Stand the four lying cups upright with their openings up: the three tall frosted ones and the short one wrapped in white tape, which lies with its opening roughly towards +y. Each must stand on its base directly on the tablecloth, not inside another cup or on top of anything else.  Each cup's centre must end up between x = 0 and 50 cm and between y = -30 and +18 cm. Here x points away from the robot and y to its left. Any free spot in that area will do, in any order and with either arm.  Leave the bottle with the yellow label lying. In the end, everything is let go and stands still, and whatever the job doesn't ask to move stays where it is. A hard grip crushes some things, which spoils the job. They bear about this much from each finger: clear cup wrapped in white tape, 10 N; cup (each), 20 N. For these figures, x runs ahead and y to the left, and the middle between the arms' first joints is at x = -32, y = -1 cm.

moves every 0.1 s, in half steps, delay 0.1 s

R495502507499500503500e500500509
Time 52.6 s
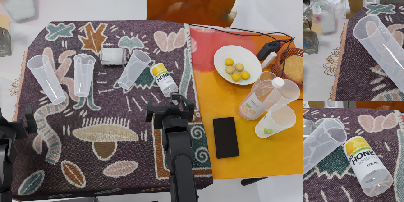C563 R530689348489534593599500511099e554688230 L415690336489536593599501511099e418689215

R481512525492500511500e502500535 L501504497
R462520553484502522500e501500573 L501504497
R436524582475500526500e503494617
R422532595467496528500e505484643
R419538597457496526500e506468658
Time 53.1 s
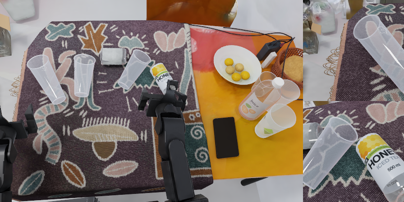C563 R522692359485544588597521506099e554687246 L415690336489536593599501511099e418689215

R425544591448500522500e506450667
R434538582443502515500e505432670
R455532570440504510500e505414661
R480518557442508505500e505402648
R506508544443514497500e507396629
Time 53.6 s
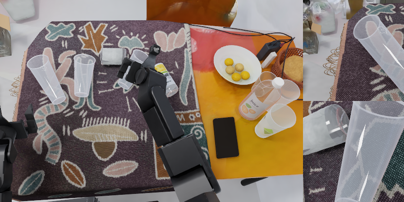C563 R504699378472576558589544486099e554673284 L415690336489536593599501511099e418689215

R524496535449518497500e505398607
R534486528460518496500e506410582
R539486519470516493500e506430557
R531494509481512494500e505456533
R518502504491504496500e505480513
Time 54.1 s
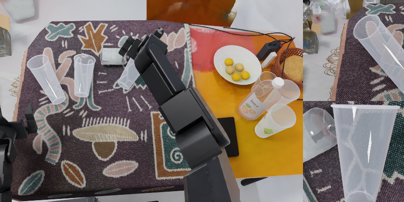C563 R506696384475592531585536461099e554653306 L415690336489536593599501511099e418689215

R513508500
R512508501
R509504500
R509502500
R507500501
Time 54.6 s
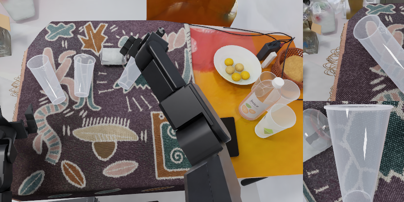C563 R507696384476593528584534458099e554651308 L415690336489536593599501511099e418689215

R505500502
hold
hold
hold
R491528496496498502482
R480556492491496504482
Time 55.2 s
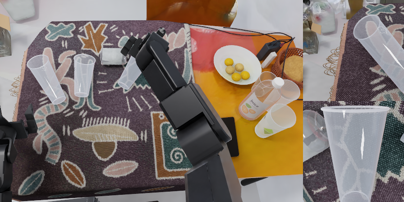C563 R508697384477593528585533459095e554651308 L415690336489536593599501511099e418689215

R483554488489498505491
R473550491491498504500
R476548496494498505500
R475554495492500506500
R482538496494502505500
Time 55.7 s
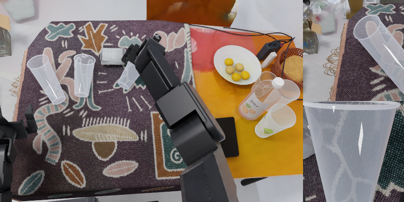C563 R505707385476594523586532461080e550651308 L415690336489536593599501511099e418689215

R484530495494502505493
R481526498497500504493
R479522499497502504495
R481518498
R483514502
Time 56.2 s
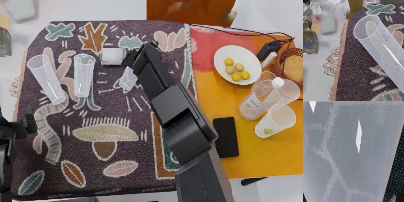C563 R504715384476595520586531459073e547652309 L415690336489536593599501511099e418689215

R485508501
R482508500500500504495
R479510502500500504495
R479510499
R481504498
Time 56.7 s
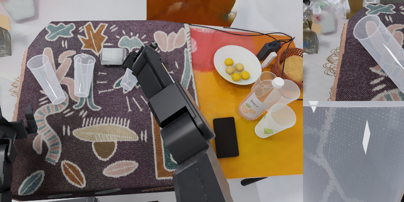C563 R504718385476595520586531459068e545652309 L415690336489536593599501511099e418689215

R484498499
R485496501
R485496501
R487498500
R491498500
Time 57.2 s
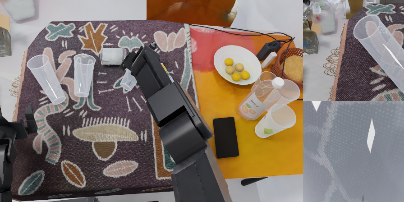C563 R503718385475595520585532459068e544652309 L415690336489536593599501511099e418689215

R496500500
hold
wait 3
R498500501500500500493
R500500500500500500493
hold
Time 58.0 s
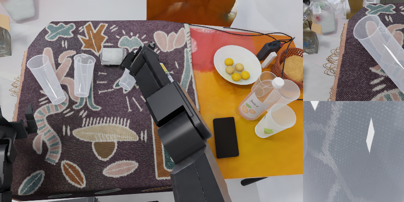C563 R502718385474594520585532459064e543652309 L415690336489536593599501511099e418689215

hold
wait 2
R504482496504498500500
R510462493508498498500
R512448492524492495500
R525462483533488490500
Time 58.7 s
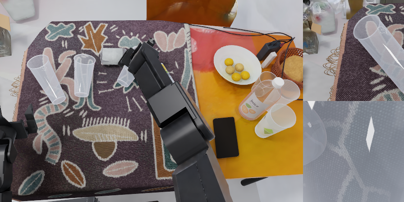C563 R501711386473593525585535460063e546653308 L415690336489536593599501511099e418689215

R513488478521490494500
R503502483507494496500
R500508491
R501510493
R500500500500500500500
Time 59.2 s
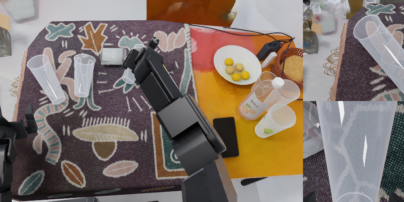C563 R504707384474590535587537468061e553657303 L415690336489536593599501511099e418689215

hold
hold
R501504497
R501504497500500500509
R501504497500500500509
R500502500500500500506
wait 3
R501506502494498501500
R501512506489496501500
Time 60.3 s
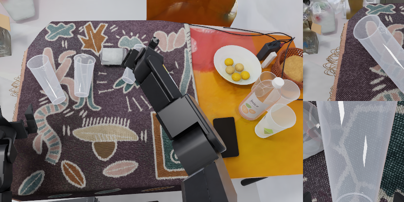C563 R504708384474590534587537468069e552657303 L415690336489536593599501511099e418689215

R500518509483496502500
R495514512479496502500
R494516510477494503500
R496518506474494502500
R502526504479498499500
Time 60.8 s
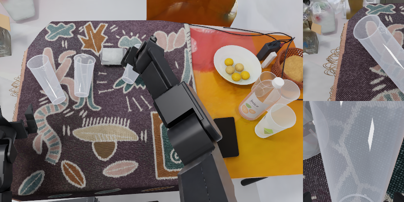C563 R503711386469593519588536467069e548651309 L415690336489536593599501511099e418689215

R500528504488500499500
R496528500491500500500
R497522499493500499500
R495514503493500499500
R496506504
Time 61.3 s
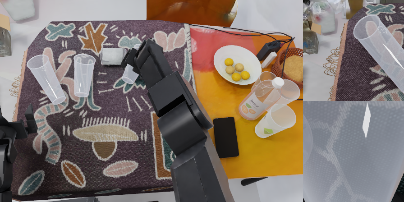C563 R502717386468594510588533466069e542645313 L415690336489536593599501511099e418689215

R495506503497502499496
R496512502
R493512499
R493504499
R494500501
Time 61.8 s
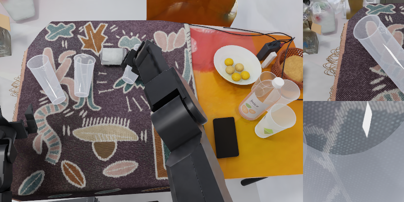C563 R502719387469595509588532465065e538642315 L415690336489536593599501511099e418689215

R494498501
R493498499
R493500499
R493500499
R493500499
R493498499
R495498498
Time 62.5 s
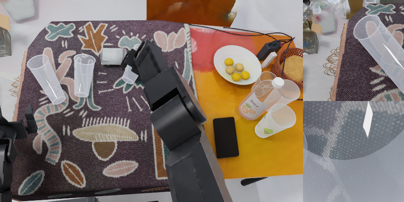C563 R502719387469595509588532465065e537642316 L415690336489536593599501511099e418689215

hold
R504502500
R505500502
R504502500
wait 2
R503500501500500500492
R503500501500500500492
hold
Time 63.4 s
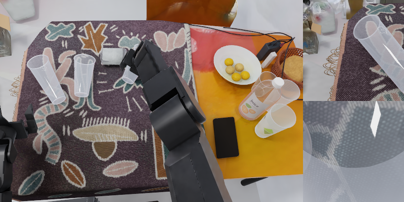C563 R501719387469595508588532465060e538642315 L415690336489536593599501511099e418689215

hold
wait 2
R505478497506498499500
R511456495511498499500
R511446495530488496500
R512454487538484492500
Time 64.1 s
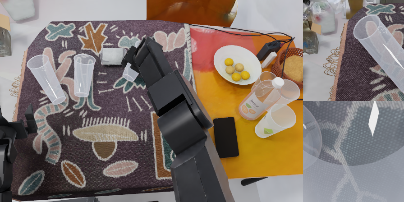C563 R502714387468594511587533464059e542645314 L415690336489536593599501511099e418689215

R495472485528486497500
R486486489512492501500
R491498496
R496498497
R496498497
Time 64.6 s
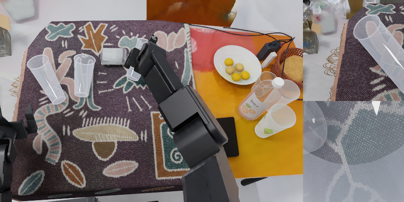C563 R505709385471593524590535475059e553653307 L415690336489536593599501511099e418689215

R495498498
hold
hold
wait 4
R508494489514496497500
R515484481529492495500
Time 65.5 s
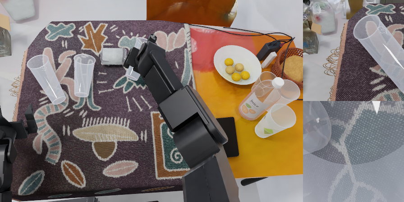C563 R504709385471592525590535476059e553652307 L415690336489536593599501511099e418689215

R520488468533488495500
R526492467535490494500
R518490464538490495500
R515490459538488495500
R520494456535488494500
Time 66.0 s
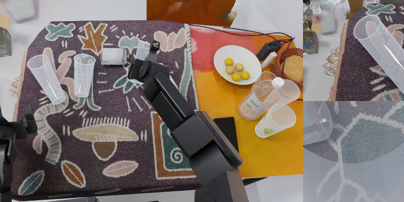C563 R508706380474583550594534492059e564661295 L415690336489536593599501511099e418689215

R529494456535488494500
R530496453535488494500
R531500451533490495500
R531502451533490495500
R532502453535492494500
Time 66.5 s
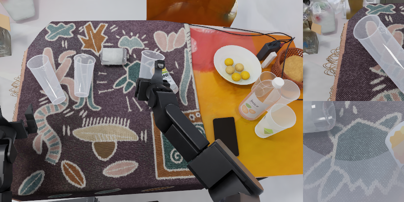C563 R514704369473561574596526514059e577667277 L415690336489536593599501511099e418689215

R535506453533492495500
R533512454532490493500
R536514460534492492500
R536516464532494493500
R531524469531494491500
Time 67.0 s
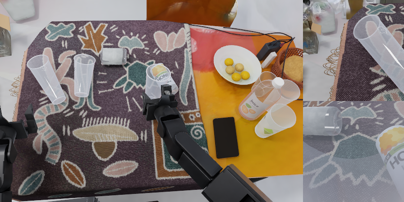C563 R520703360468536588595514528059e586669264 L415690336489536593599501511099e418689215

R529528474529494490500
R525532483512496492500
R521536487502500495500
R517528494503500496500
R513532491501500497500
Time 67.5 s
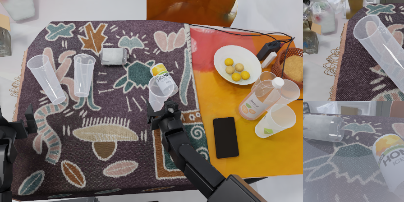C563 R523705355465517592594504535059e588669259 L415690336489536593599501511099e418689215

R512534489501500497500
R511532490
R512530492498500496500
R507528492501500497500
R505524493
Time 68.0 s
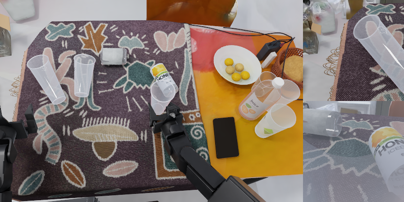C563 R525709354464513592593500536059e588669258 L415690336489536593599501511099e418689215

R503522492
R499514494
R497510495
R498510496
R498510496
R500510496
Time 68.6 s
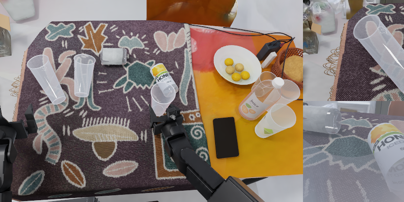C563 R526711354465514593593500536059e588669258 L415690336489536593599501511099e418689215

R501506497
hold
hold
hold
R500498500500500500540
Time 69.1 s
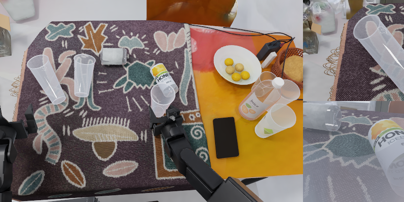C563 R526712353465514592593500536059e588670258 L415690336489536593599501511099e418689216

R501498497500500500540
R504490487500500500528 L499498521491498491500
R510486475500500500508 L500496540481498480500
R517468458 L499484556483496475500
R529450452 L496484554483494475500
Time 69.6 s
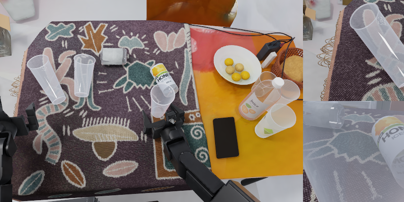C563 R525712351464515592593501536099e588670256 L416692338492546589599496511099e418689219

R524454463 L497500530486496480500
R520446470 L498504528487498482500
R524436468 L499508530481498480500
R528434461 L497500539484496481500
R524432463 L501498547482496478500
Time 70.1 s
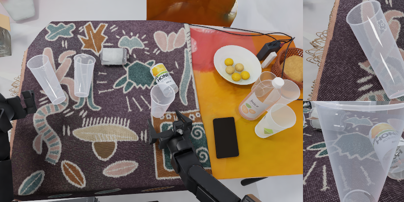C563 R529705339464516592593501536099e597665248 L415691346499560580597481516099e419689234

R520424468 L502508548477496471500
R512444480 L499510556476496470500
R507468496 L498512555474494471500
R508484507 L500516554472494471500
R511488508 L504518552473496469500e481466577
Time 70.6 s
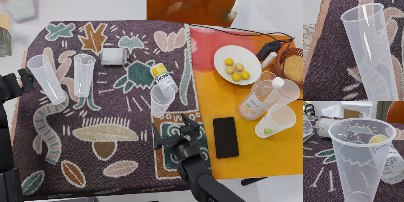C563 R532694332463515592593500537099e604658243 L415692358512575565589463526099e419684254

R511490508 L505520549473498469500e474462573
R507494505 L495522538474498480500
R505496502 L492516529481498485500
R504496503 L497514521487500488500
R503496501 L496514518488498490500
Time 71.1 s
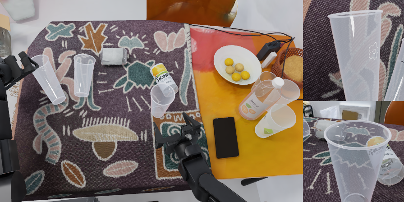C563 R532693332464515592593500536099e604658243 L417695367527582551580451535099e416677268

L493510517491496491500e475480522
L491506518494498492500e471480519
L484508513493500499500
L494506514493500495500
L502506517493500495500
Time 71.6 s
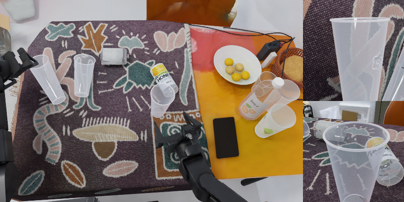C563 R533693333464515592593500536099e604658243 L416698371533583545575448541099e412673273

L497504513496500496500
L498500505e486490507
Le485494501
L491502500
L494500501
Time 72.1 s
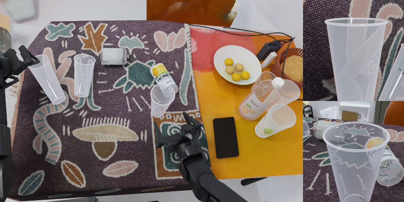C563 R533693333464515592593500536099e604658243 L416698373535583543574447542099e411671276

hold
hold
L513522509500500500490
L531546518500500500490
L534542510496502497494
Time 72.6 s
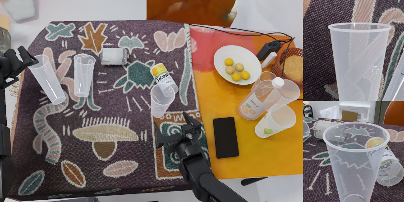C563 R533693333464515592593500536099e604658243 L415701374533583545574448542092e411670276

L541540511496504496500
L537534520
L536538518
L532528511
L529524508499502498493
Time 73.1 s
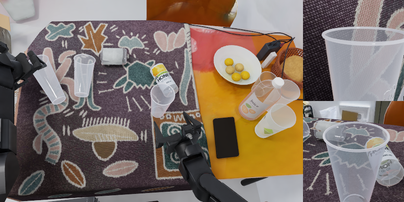C563 R533693333464515592593500536099e604658243 L420710377533584543574448543088e413669279

L524518512500502500493
L526516512
L523518506
L520520504
L520512504
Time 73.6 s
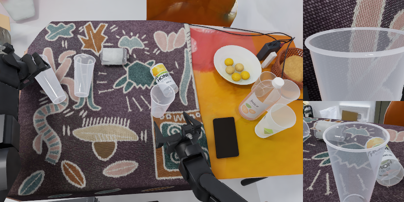C563 R533693333464515592593500536099e604658243 L422714380533584543575449542081e414667282

L521508507500502496495
L522508509501502497495
L521510507
L520506504
L517502503
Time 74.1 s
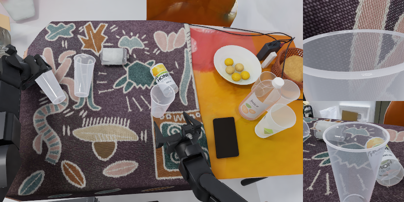C563 R533693333464515592593500536099e604658243 L423717381533584543574449543076e414666283

L517498503
L517500503
L517498503
L517498503
L514500502
L507500501
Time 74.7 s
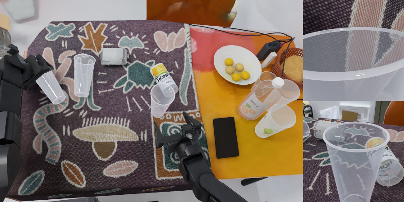C563 R533693333464515592593500536099e604658243 L424717381534584543574448542076e414666283

hold
hold
L500500500500500500493
L500500500500500500493
hold
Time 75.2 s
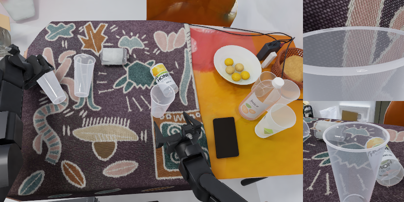C563 R533693333464515592593500536099e604658243 L425717381534584543574448542073e415666283

hold
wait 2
L497480495505500502500
L495460487512500505500
L496444484526502512500
L499456471534504519500
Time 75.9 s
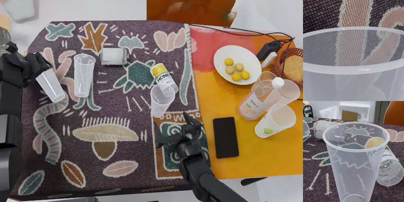C563 R533693333464515592593500536099e604658243 L425711381533582547575447539071e415668281

L502478477522502512500
L503488487509500504500
L500492500
L498496501
hold
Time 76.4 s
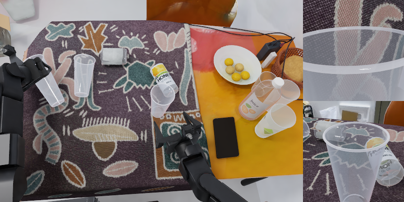C563 R533693333464515592593500536099e604658243 L425709376529578555579448532071e417675272

hold
hold
hold
hold
hold
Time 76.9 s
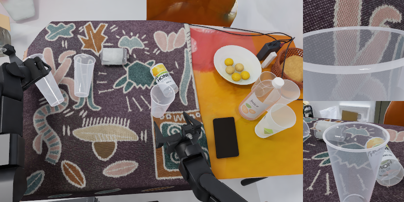C563 R533693333464515592593500536099e604658243 L425708377529578556579448532071e417675271

hold
L503486483512502505500
L503470467524504512500
L507468452531504518500
L507476447531504518500
L509468446534504519500
L505462444536504518500
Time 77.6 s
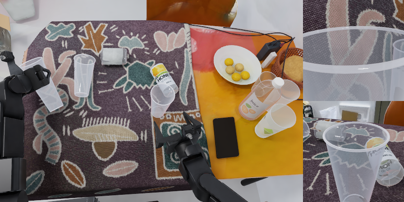C563 R533693333464515592593500536099e604658243 L426701369521566572586453518071e418682257

L508464436534504519500
L507466429532504520500
L506468428534504519500
L502470428532504520500
L499486449517502512500
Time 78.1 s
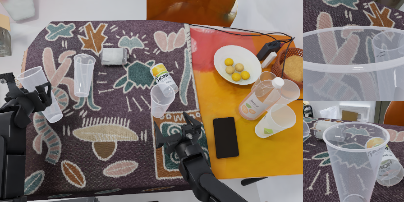C563 R533693333464515592593500536099e604658243 L430693355515543589593464502071e419688236

L500484451518502513500
L503478443529502517500
L503484452519504511500
L502506445513504513500
L502488445527504518500
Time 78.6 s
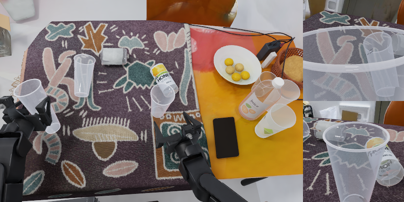C563 R533693333464515592593500536099e604658243 L432688342513526596596474494071e418689219

L504490437530504519500
L504510433526504520500
L503510461513504512500
L500512469514504511500
L500504469526502516500
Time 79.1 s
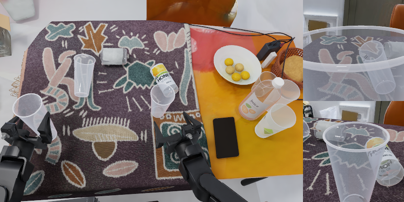C563 R533693333464515592593500536099e604658243 L434685331513503599599490487071e416687206

L500522473513502512500
L498540479498502505500
L495534487500502504500
L494532487
L495536487497500504500
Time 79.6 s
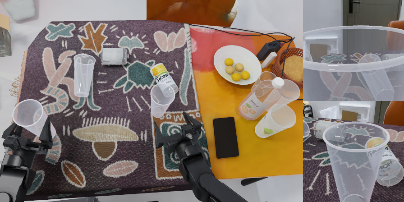C563 R533693333464515592593500536099e604658243 L435685327514490598599498485071e415686203

L495532487
L496532488497500504500
L496530488500500504500
L497528490
L496524491
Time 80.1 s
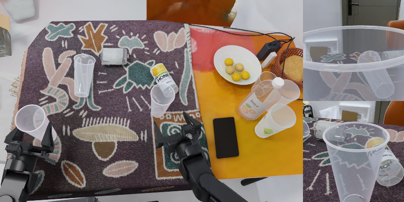C563 R533693333464515592593500536099e604658243 L435688325515488598599501485071e415686202

L495516494
L494514496
L494514496
L494514496
L496510496
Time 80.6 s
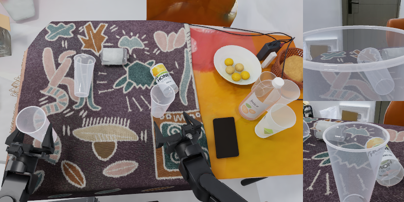C563 R533693333464515592593500536099e604658243 L435690325515489598599501485071e415685201

L496506497
hold
hold
hold
hold
L499500498500500500530
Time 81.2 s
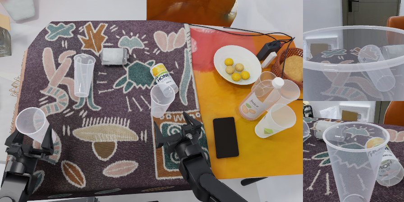C563 R533693333464515592593500536099e604658243 L435691324515490598599501485071e414685201

L498500496500500500530
R499472503 L495496482500500500519
R497442504 L495490469
R495438503 L495490471
R487434509 L494474465
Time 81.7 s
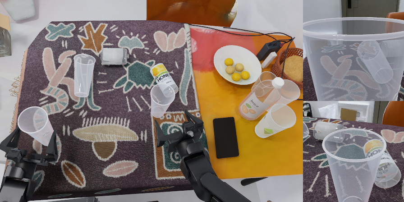C563 R533688333465516592593499536099e606656243 L435693320515492598599501485099e414684197

R480434514498500501500 L489466452
R476416519 L486466436
R461406533492496506500 L482456433
R452416538478496509500 L484442432
R444422544477496512500 L487452457
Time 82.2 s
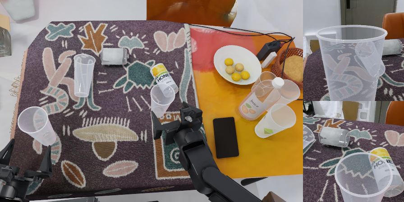C563 R529676335465528589593504536099e606654249 L434688307516492598599502484099e412678185

R438440540474496511500 L491474487
R429462542471496510500 L494484505
R424470545470494511500 L493488508
R422486546470494511500 L492488506
R428498552472496507500 L492488506
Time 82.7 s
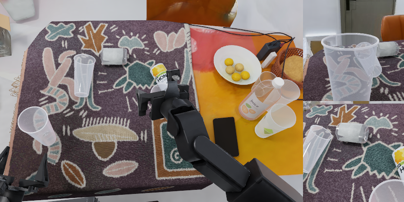C563 R515666345460550577592520534099e596657268 L433685302516492598599502484099e411675179

R447506538480498505500 L494492505
R447510538480498505500 L497494504
R443520538472496503500 L499496503
R441512543479498504500
R443514542480498505500
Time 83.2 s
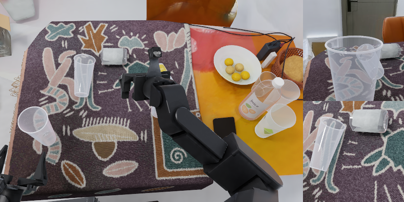C563 R503668354456563564590531530099e584659283 L432684302516491598599502484099e411675180

R441532539473498505500
R443528542477498503500
R440526541477496503489
R445536541472498503489
R445534541474498502493
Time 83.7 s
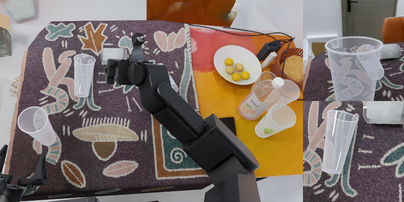C563 R492675362453574548588541524091e571659293 L432684302516491598599502484099e411675180

R443536538477498503500
R446542539474498502500
R450542534474498502500
R454542537476498501500
R454544534474498502500
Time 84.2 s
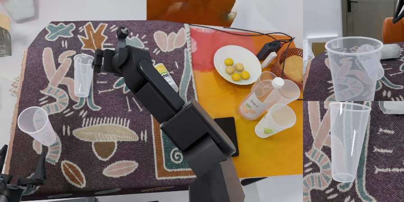C563 R481683369449580532586548516087e558657301 L432684302516491598599502484099e411675180

R458544532476500501500
R471526522485500501500
R479520517491500500500
R479518517496500500500
R474516515496500500500
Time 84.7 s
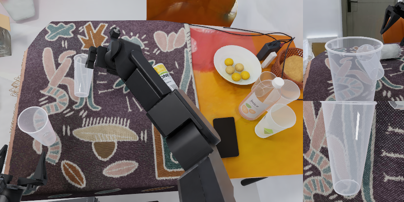C563 R474694374448583518585552509087e548654307 L432684302516491598599502484099e411675180

R473510513
R478506513496500502500
R481502512
R481502512
R480502510498498501500
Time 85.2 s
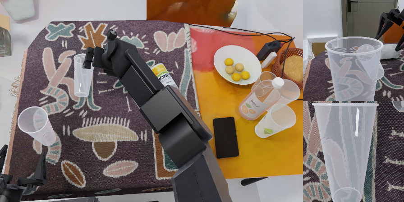C563 R471698376447584515585552507087e543653308 L432684302516491598599502484099e411675180

R479500511
R480496510
R485492505
R487490505
R487490505
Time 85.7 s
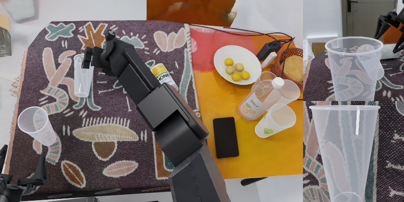C563 R470700377447584514585552506087e541652309 L432684302516491598599502484099e411675180

R487490505
R487488505
R488490504
R495494503
hold
hold
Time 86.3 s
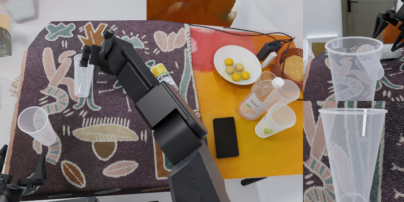C563 R468698378447583514585553507087e539651310 L432684302516491598599502484099e411675180

hold
R485526492500500500495
R470550486500502500495
R477546480
R480550483
R487556491
R486560489494502496500
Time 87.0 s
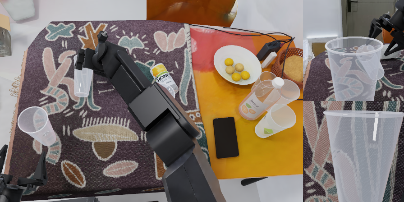C563 R463703378445582517584554508082e535652309 L432684302516491598599502484099e411675180

R487540488
R494534492496500497492
R496530497498500496492
R492528497
R491518500
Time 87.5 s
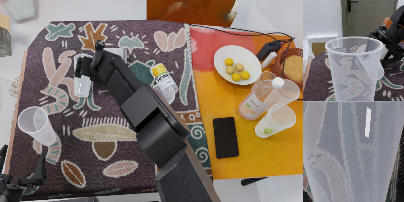C563 R460713377446583515584553506074e529652309 L432684302516491598599502484099e411675180

R493514504
R500514500
R499514498499500498495
R496514500500500500495
R496514500
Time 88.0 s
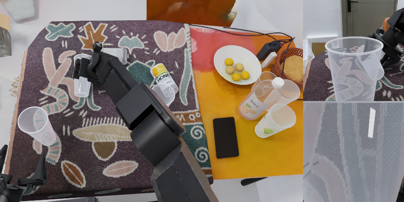C563 R458716377447583515584553506073e526650310 L432684302516491598599502484099e411675180

R497506499e493486508
R502504499
R510506502503496492500
R509502504
R513504503
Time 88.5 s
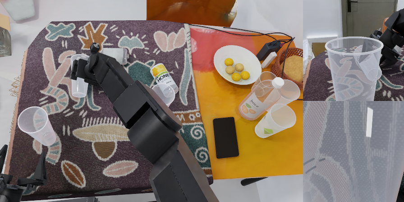C563 R455717377446583514584554506069e523648311 L432684302516491598599502484099e411675180

R506504499
R502504499
R504504498
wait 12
R503502501500502500493
R500502500500502500493
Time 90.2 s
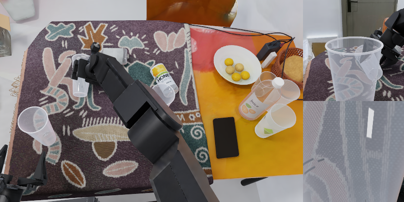C563 R456717377447584514585553507068e524648311 L432684302516491598599502484099e411675180

hold
R496498500
R496498500
R496498500
R498478496506498504500
R499458494511496504500
R496452493526492507500
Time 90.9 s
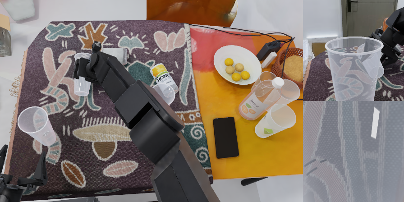C563 R457715378447583516585553506064e526649311 L432684302516491598599502484099e411675180

R490458489538490508500
R485476483523490506500
R487492484506494504500
R494498496
R496500497
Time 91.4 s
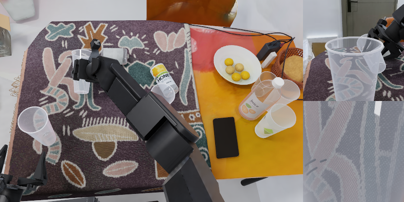C563 R457709376443578528582554518064e535656306 L432684302516491598599502484099e411675180

hold
R497498499
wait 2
R493490495514496502500
R488482490530494505500
R483484479535490507500
R487496475534492505500
R484494477534492505500
R479490477535490507500
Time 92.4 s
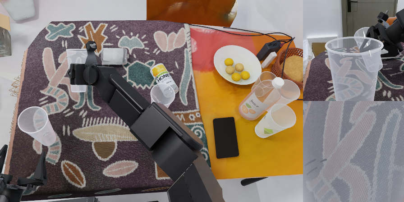C563 R454704376439565545579549536064e539661302 L432684302516491598599502484099e411675180

R479492477537490506500
R481496476534492505500
R479500472533492503500
R477500471534492505500
R477500471534492505500
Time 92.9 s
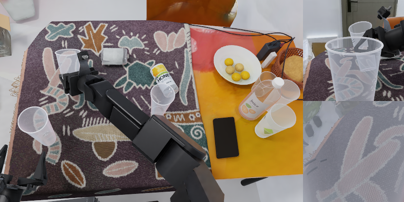C563 R448700372432543560574537556064e541665298 L432684302516491598599502484099e411675180

R479504472533492503500
R478508473531492504500
R478512475531492504500
R482520478532492502500
R478524475530492503500
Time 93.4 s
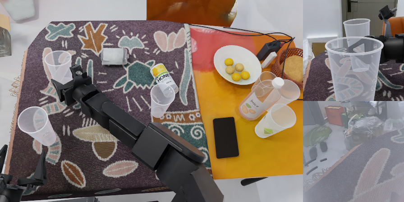C563 R443697368427516566568519571064e540667296 L432684302516491598599502484099e411675180

R478526478530492503500
R480528479530494503500
R488536486518496500500
R491538491506498499500
R496530496
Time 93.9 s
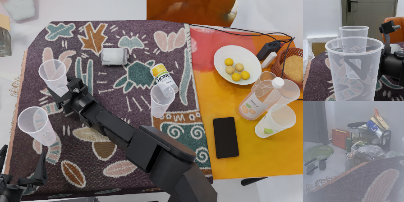C563 R439699364423497564564503577064e535667296 L432684302516491598599502484099e411675180

R494524496502500499500
R493518495504498500500
R490522494
R493520495504498498500
R494514496
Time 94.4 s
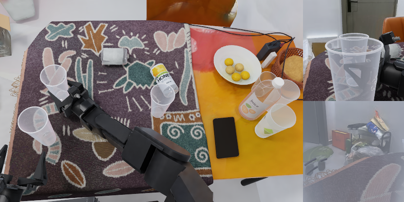C563 R438705363423494563563501577064e531668295 L432684302516491598599502484099e411675180

R494508496
R495506498
R496506497
R496506497
R496506497
R496506497
R496504497
R499504498
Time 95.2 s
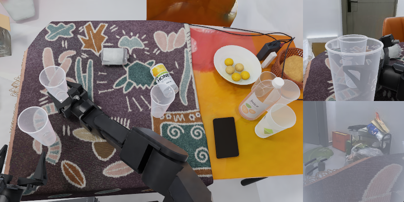C563 R438706363423493563563500578064e529667296 L432684302516491598599502485099e411675180

hold
hold
R502502499499500498536
R503500496499500498536
R515486490501502502523
R527482482502500504505
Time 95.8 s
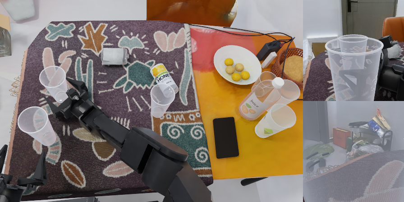C563 R437707362422496563563499578097e531668295 L432684302516491598599502485099e411675180

R550476470502500499500
R569476468500502491500
R554466470503500496500
R534464478504498487500
R527470487504500473500
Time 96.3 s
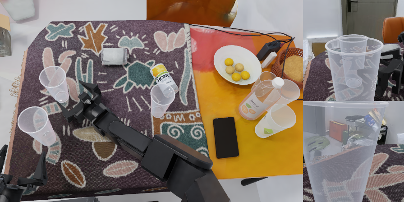C563 R450705358423503564564493577099e547670292 L432684302516491598599502485099e411675180

R529464490508498471500
R540470504506500468500
R538470512508500467500
R532456520511500468500
R532464524508500467500
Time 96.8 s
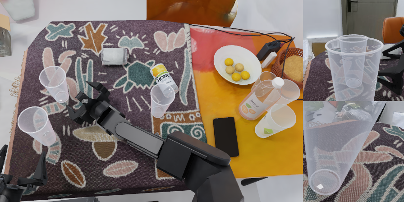C563 R457704357429527564558472576099e557665294 L432684302516491598599502485099e411675180

R533470526507500470500
R537474533508500467500
R535476534507500465500
R535476538507500465500
R531478540508500467500
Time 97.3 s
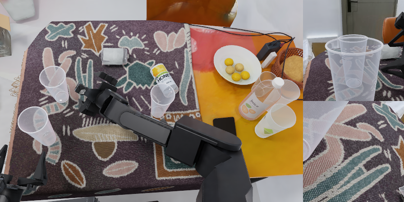C563 R465702362440545566547453575099e561657301 L432684302516491598599502485099e411675180

R533482544507502465483
R534486546507502465483
R536488549507502465491
R534490550506504463500
R529490548506502463500
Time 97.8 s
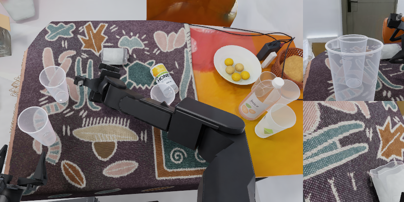C563 R472701371457560568529438573080e560647309 L432684302516491598599502485099e411675180

R520488544507500465500
R514488542505502466500
R514492538504502469500
R508490529505500479500
R507490523503500487500
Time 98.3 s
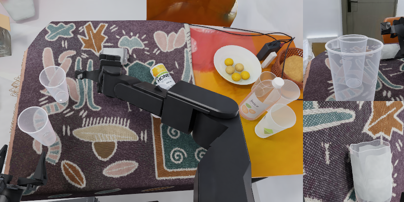C563 R480702381482568571506429570081e553638315 L432684302516491598599502485099e411675180

R508492521502502490500
R504490521503502492500
R500488518504500494500
R502488517504500494500
R505488518503500492500
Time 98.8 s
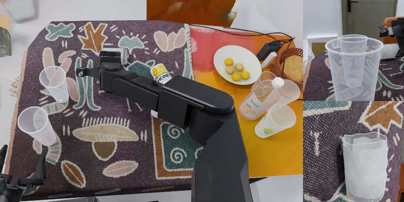C563 R482702384488569571500428570081e550636317 L432684302516491598599502485099e411675180

R503488519503500492500
R496486515
R495488507
R495490503
R495490503
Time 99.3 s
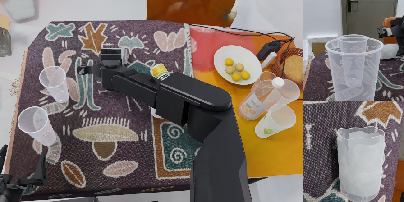C563 R484702387493569572497428569081e548634318 L432684302516491598599502485099e411675180

R495490503
R495490503
R495490503
R495492503
R496496502
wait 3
R500516522
R503536546500502500500
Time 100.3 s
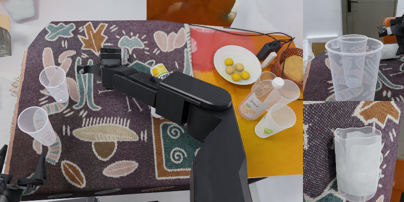C563 R483702387491569572497427569081e547634318 L432684302516491598599502485099e411675180

R512532541501506497500
R519536538500508496500
R516540537
R518542536499506494500
R515532521498504496500
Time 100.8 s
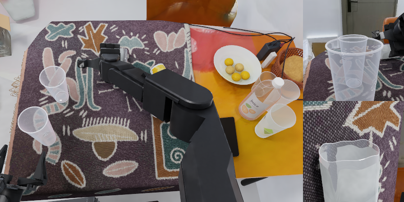C563 R482707396491568573499427568081e538635319 L432684302516491598599502485099e411675180

R517530516498502496492
R517530516498502496492
R513528513500504496495
R511524508
R511524508
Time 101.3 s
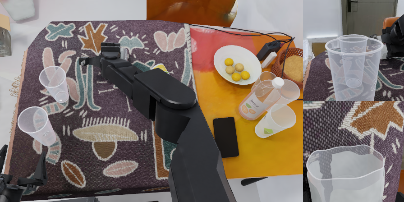C563 R482712402492568573499427568073e528635319 L432684302516491598599502485099e411675180

R513518504
R513518504498502496493
R512520505498500496493
R512520505
R510516502
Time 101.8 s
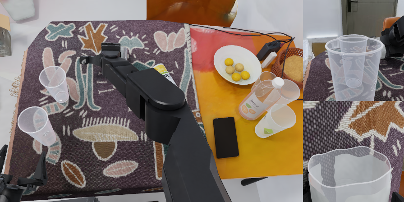C563 R481714404492568573498426568066e522635318 L432684302516491598599502485099e411675180

R513512498
R514512497
R511512495
R511512495
R509510496
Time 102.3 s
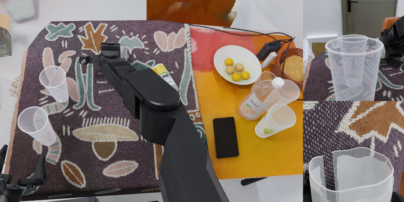C563 R482714405492568573498426568066e519635317 L432684302516491598599502485099e411675180

R504508496
R504508496
R503508496
R504504498
hold
hold
R502502499
R503502501
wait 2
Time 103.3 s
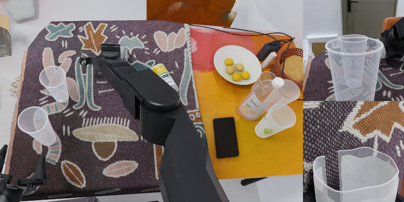C563 R482715404493568573498427568066e519635317 L432684302516491598599502485099e411675180

hold
hold
hold
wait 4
R499504503
R499508507
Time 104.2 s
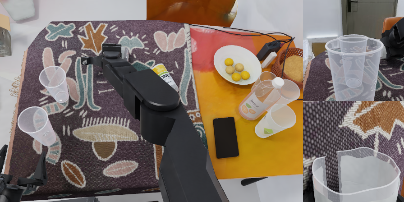C563 R483715405493568573498427568066e519635317 L432684302516491598599502485099e411675180

R498508505
R500500500
R500500500500500500500
R497500499498494505500
R497498499
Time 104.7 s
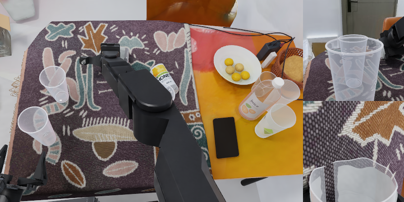C563 R481715405491568573497427568065e515635317 L432684302516491598599502485099e411675180

hold
hold
hold
hold
hold
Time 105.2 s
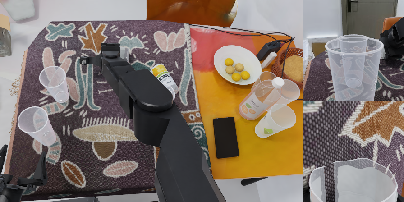C563 R481715405490568573497427568065e515635317 L432684302516491598599502485099e411675180

hold
hold
hold
R501496502
R502496504
R502496504501500502495
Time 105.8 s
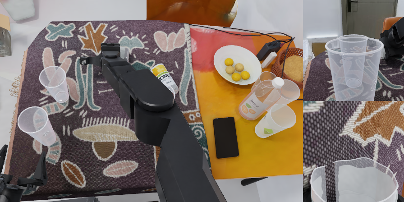C563 R481715405490568572497427568065e516635317 L432684302516491598599502485099e411675180

R499496503503500501495
R497496504
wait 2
R496498500
hold
R496498500
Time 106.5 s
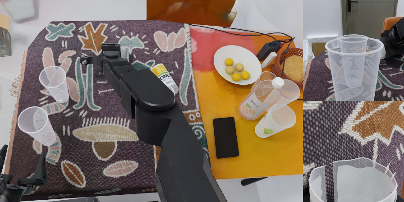C563 R481715405490568573497427568062e518635317 L432684302516491598599502485099e411675180

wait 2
R498480492500502504500
R497460486500502509500
R487448479500496527500
R478442479502498539500
R477458485503496528500
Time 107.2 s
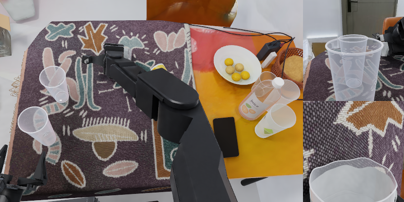C563 R483710403486567573505427568062e531635319 L432684302516491598599502485099e411675180

R483482488501496511500
R488496495
R495498498
R497498499
R497498499
R497498499
hold
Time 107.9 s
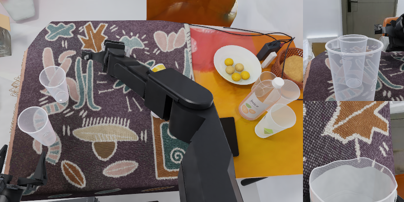C563 R482706402480565574510427567062e538635319 L432684302516491598599502485099e411675180

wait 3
R494490487501502515500
R490478476501502529500
R491478464498500537500
R497480468499502538500
R487474466502502539500
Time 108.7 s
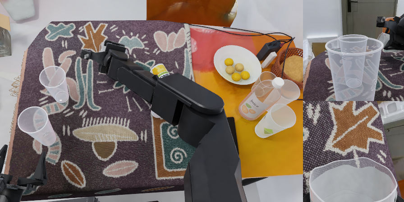C563 R479701398469559575526430566062e546638317 L432684302516491598599502485099e411675180

R480472461502500539500
R480470456502500539500
R484468454501502538500
R483470453499502538500
R479470450502500539500
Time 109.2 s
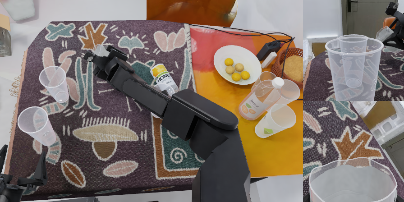C563 R475694389453544577550442564062e556646310 L432684302516491598599502485099e411675180

R480474452502500539500
R484480450499502538500
R485486452501504538500
R483490453501502538500
R484504454499502538500
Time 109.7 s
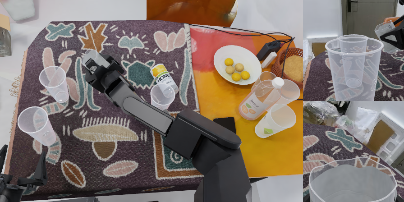C563 R470687377442523578568461562062e560656301 L432684302516491598599502485099e411675180

R484508459501502538500
R478520462499502538500
R477526463499502538500
R483542471498504537500
R494556479497504530500
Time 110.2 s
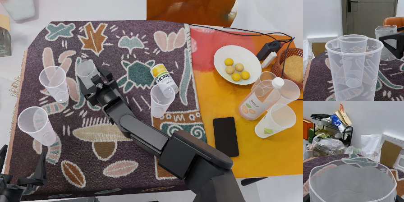C563 R465688367439499579578487561062e558667291 L432684302516491598599502485099e411675180

R499552489496504518500
R501544497496504506500
R500532500
R497532499
R497530495
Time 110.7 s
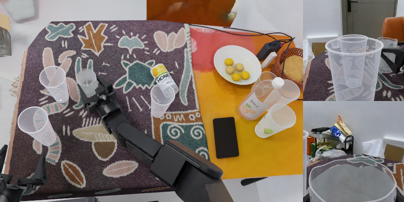C563 R465697365441492580581497559062e553672287 L432684302516491598599502485099e411675180

R497528495
R497526495498500501500
R495526494
R496526496
R496522496
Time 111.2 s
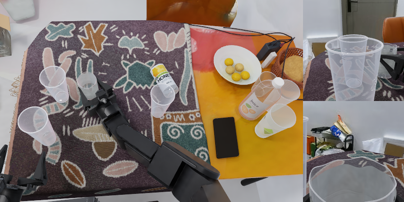C563 R465701365441492580581497559062e551673286 L432684302516491598599502485099e411675180

R496516496
R496510496
R496508496
R496508496
R496508496
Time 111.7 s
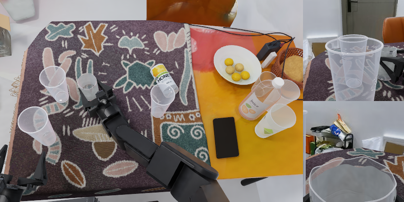C563 R465703365441492581581497559062e550673286 L432684302516491598599502485099e411675180

R497506495
hold
hold
hold
hold
R502498499501500502538
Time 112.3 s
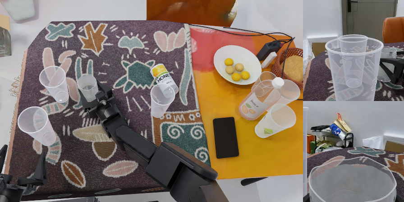C563 R465703364441493581581498559062e550674286 L432684302516491598599502485099e411675180

R502498499501500502538
R512496485500500500525
R521492471500500500506
R535480453
R544476453
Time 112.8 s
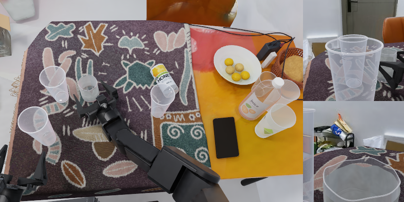C563 R466703360442493581581499558099e553675283 L432684302516491598599502485099e411675180

R537470454
R522474469
R527464460
R542454450
R533466459
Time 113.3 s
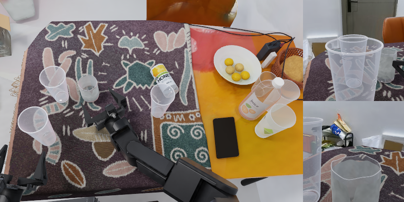C563 R474698351442493581581499558099e563675276 L432684302516491598599502485099e411675180

R514480484
R498486501
R497490504
R499492503
R500492504
R499494503
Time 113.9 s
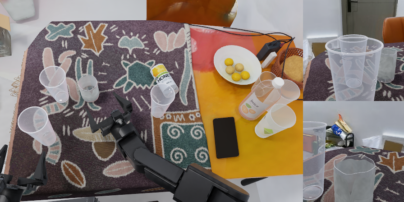C563 R477696346441493581581499559099e569675273 L432684302516491598599502485099e411675180

R499496503
hold
hold
hold
hold
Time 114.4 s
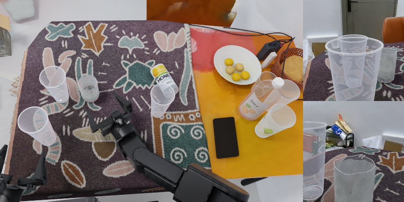C563 R477696346441493581581498559099e569675273 L432684302516491598599502485099e411675180

hold
hold
hold
hold
hold
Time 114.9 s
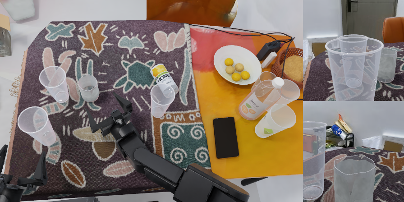C563 R477696346441493581581498559099e569675273 L432684302516491598599502485099e411675180

hold
hold
hold
hold
hold
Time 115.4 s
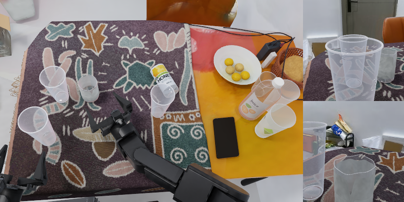C563 R477696346441493581581498559099e569675273 L432684302516491598599502485099e411675180

done
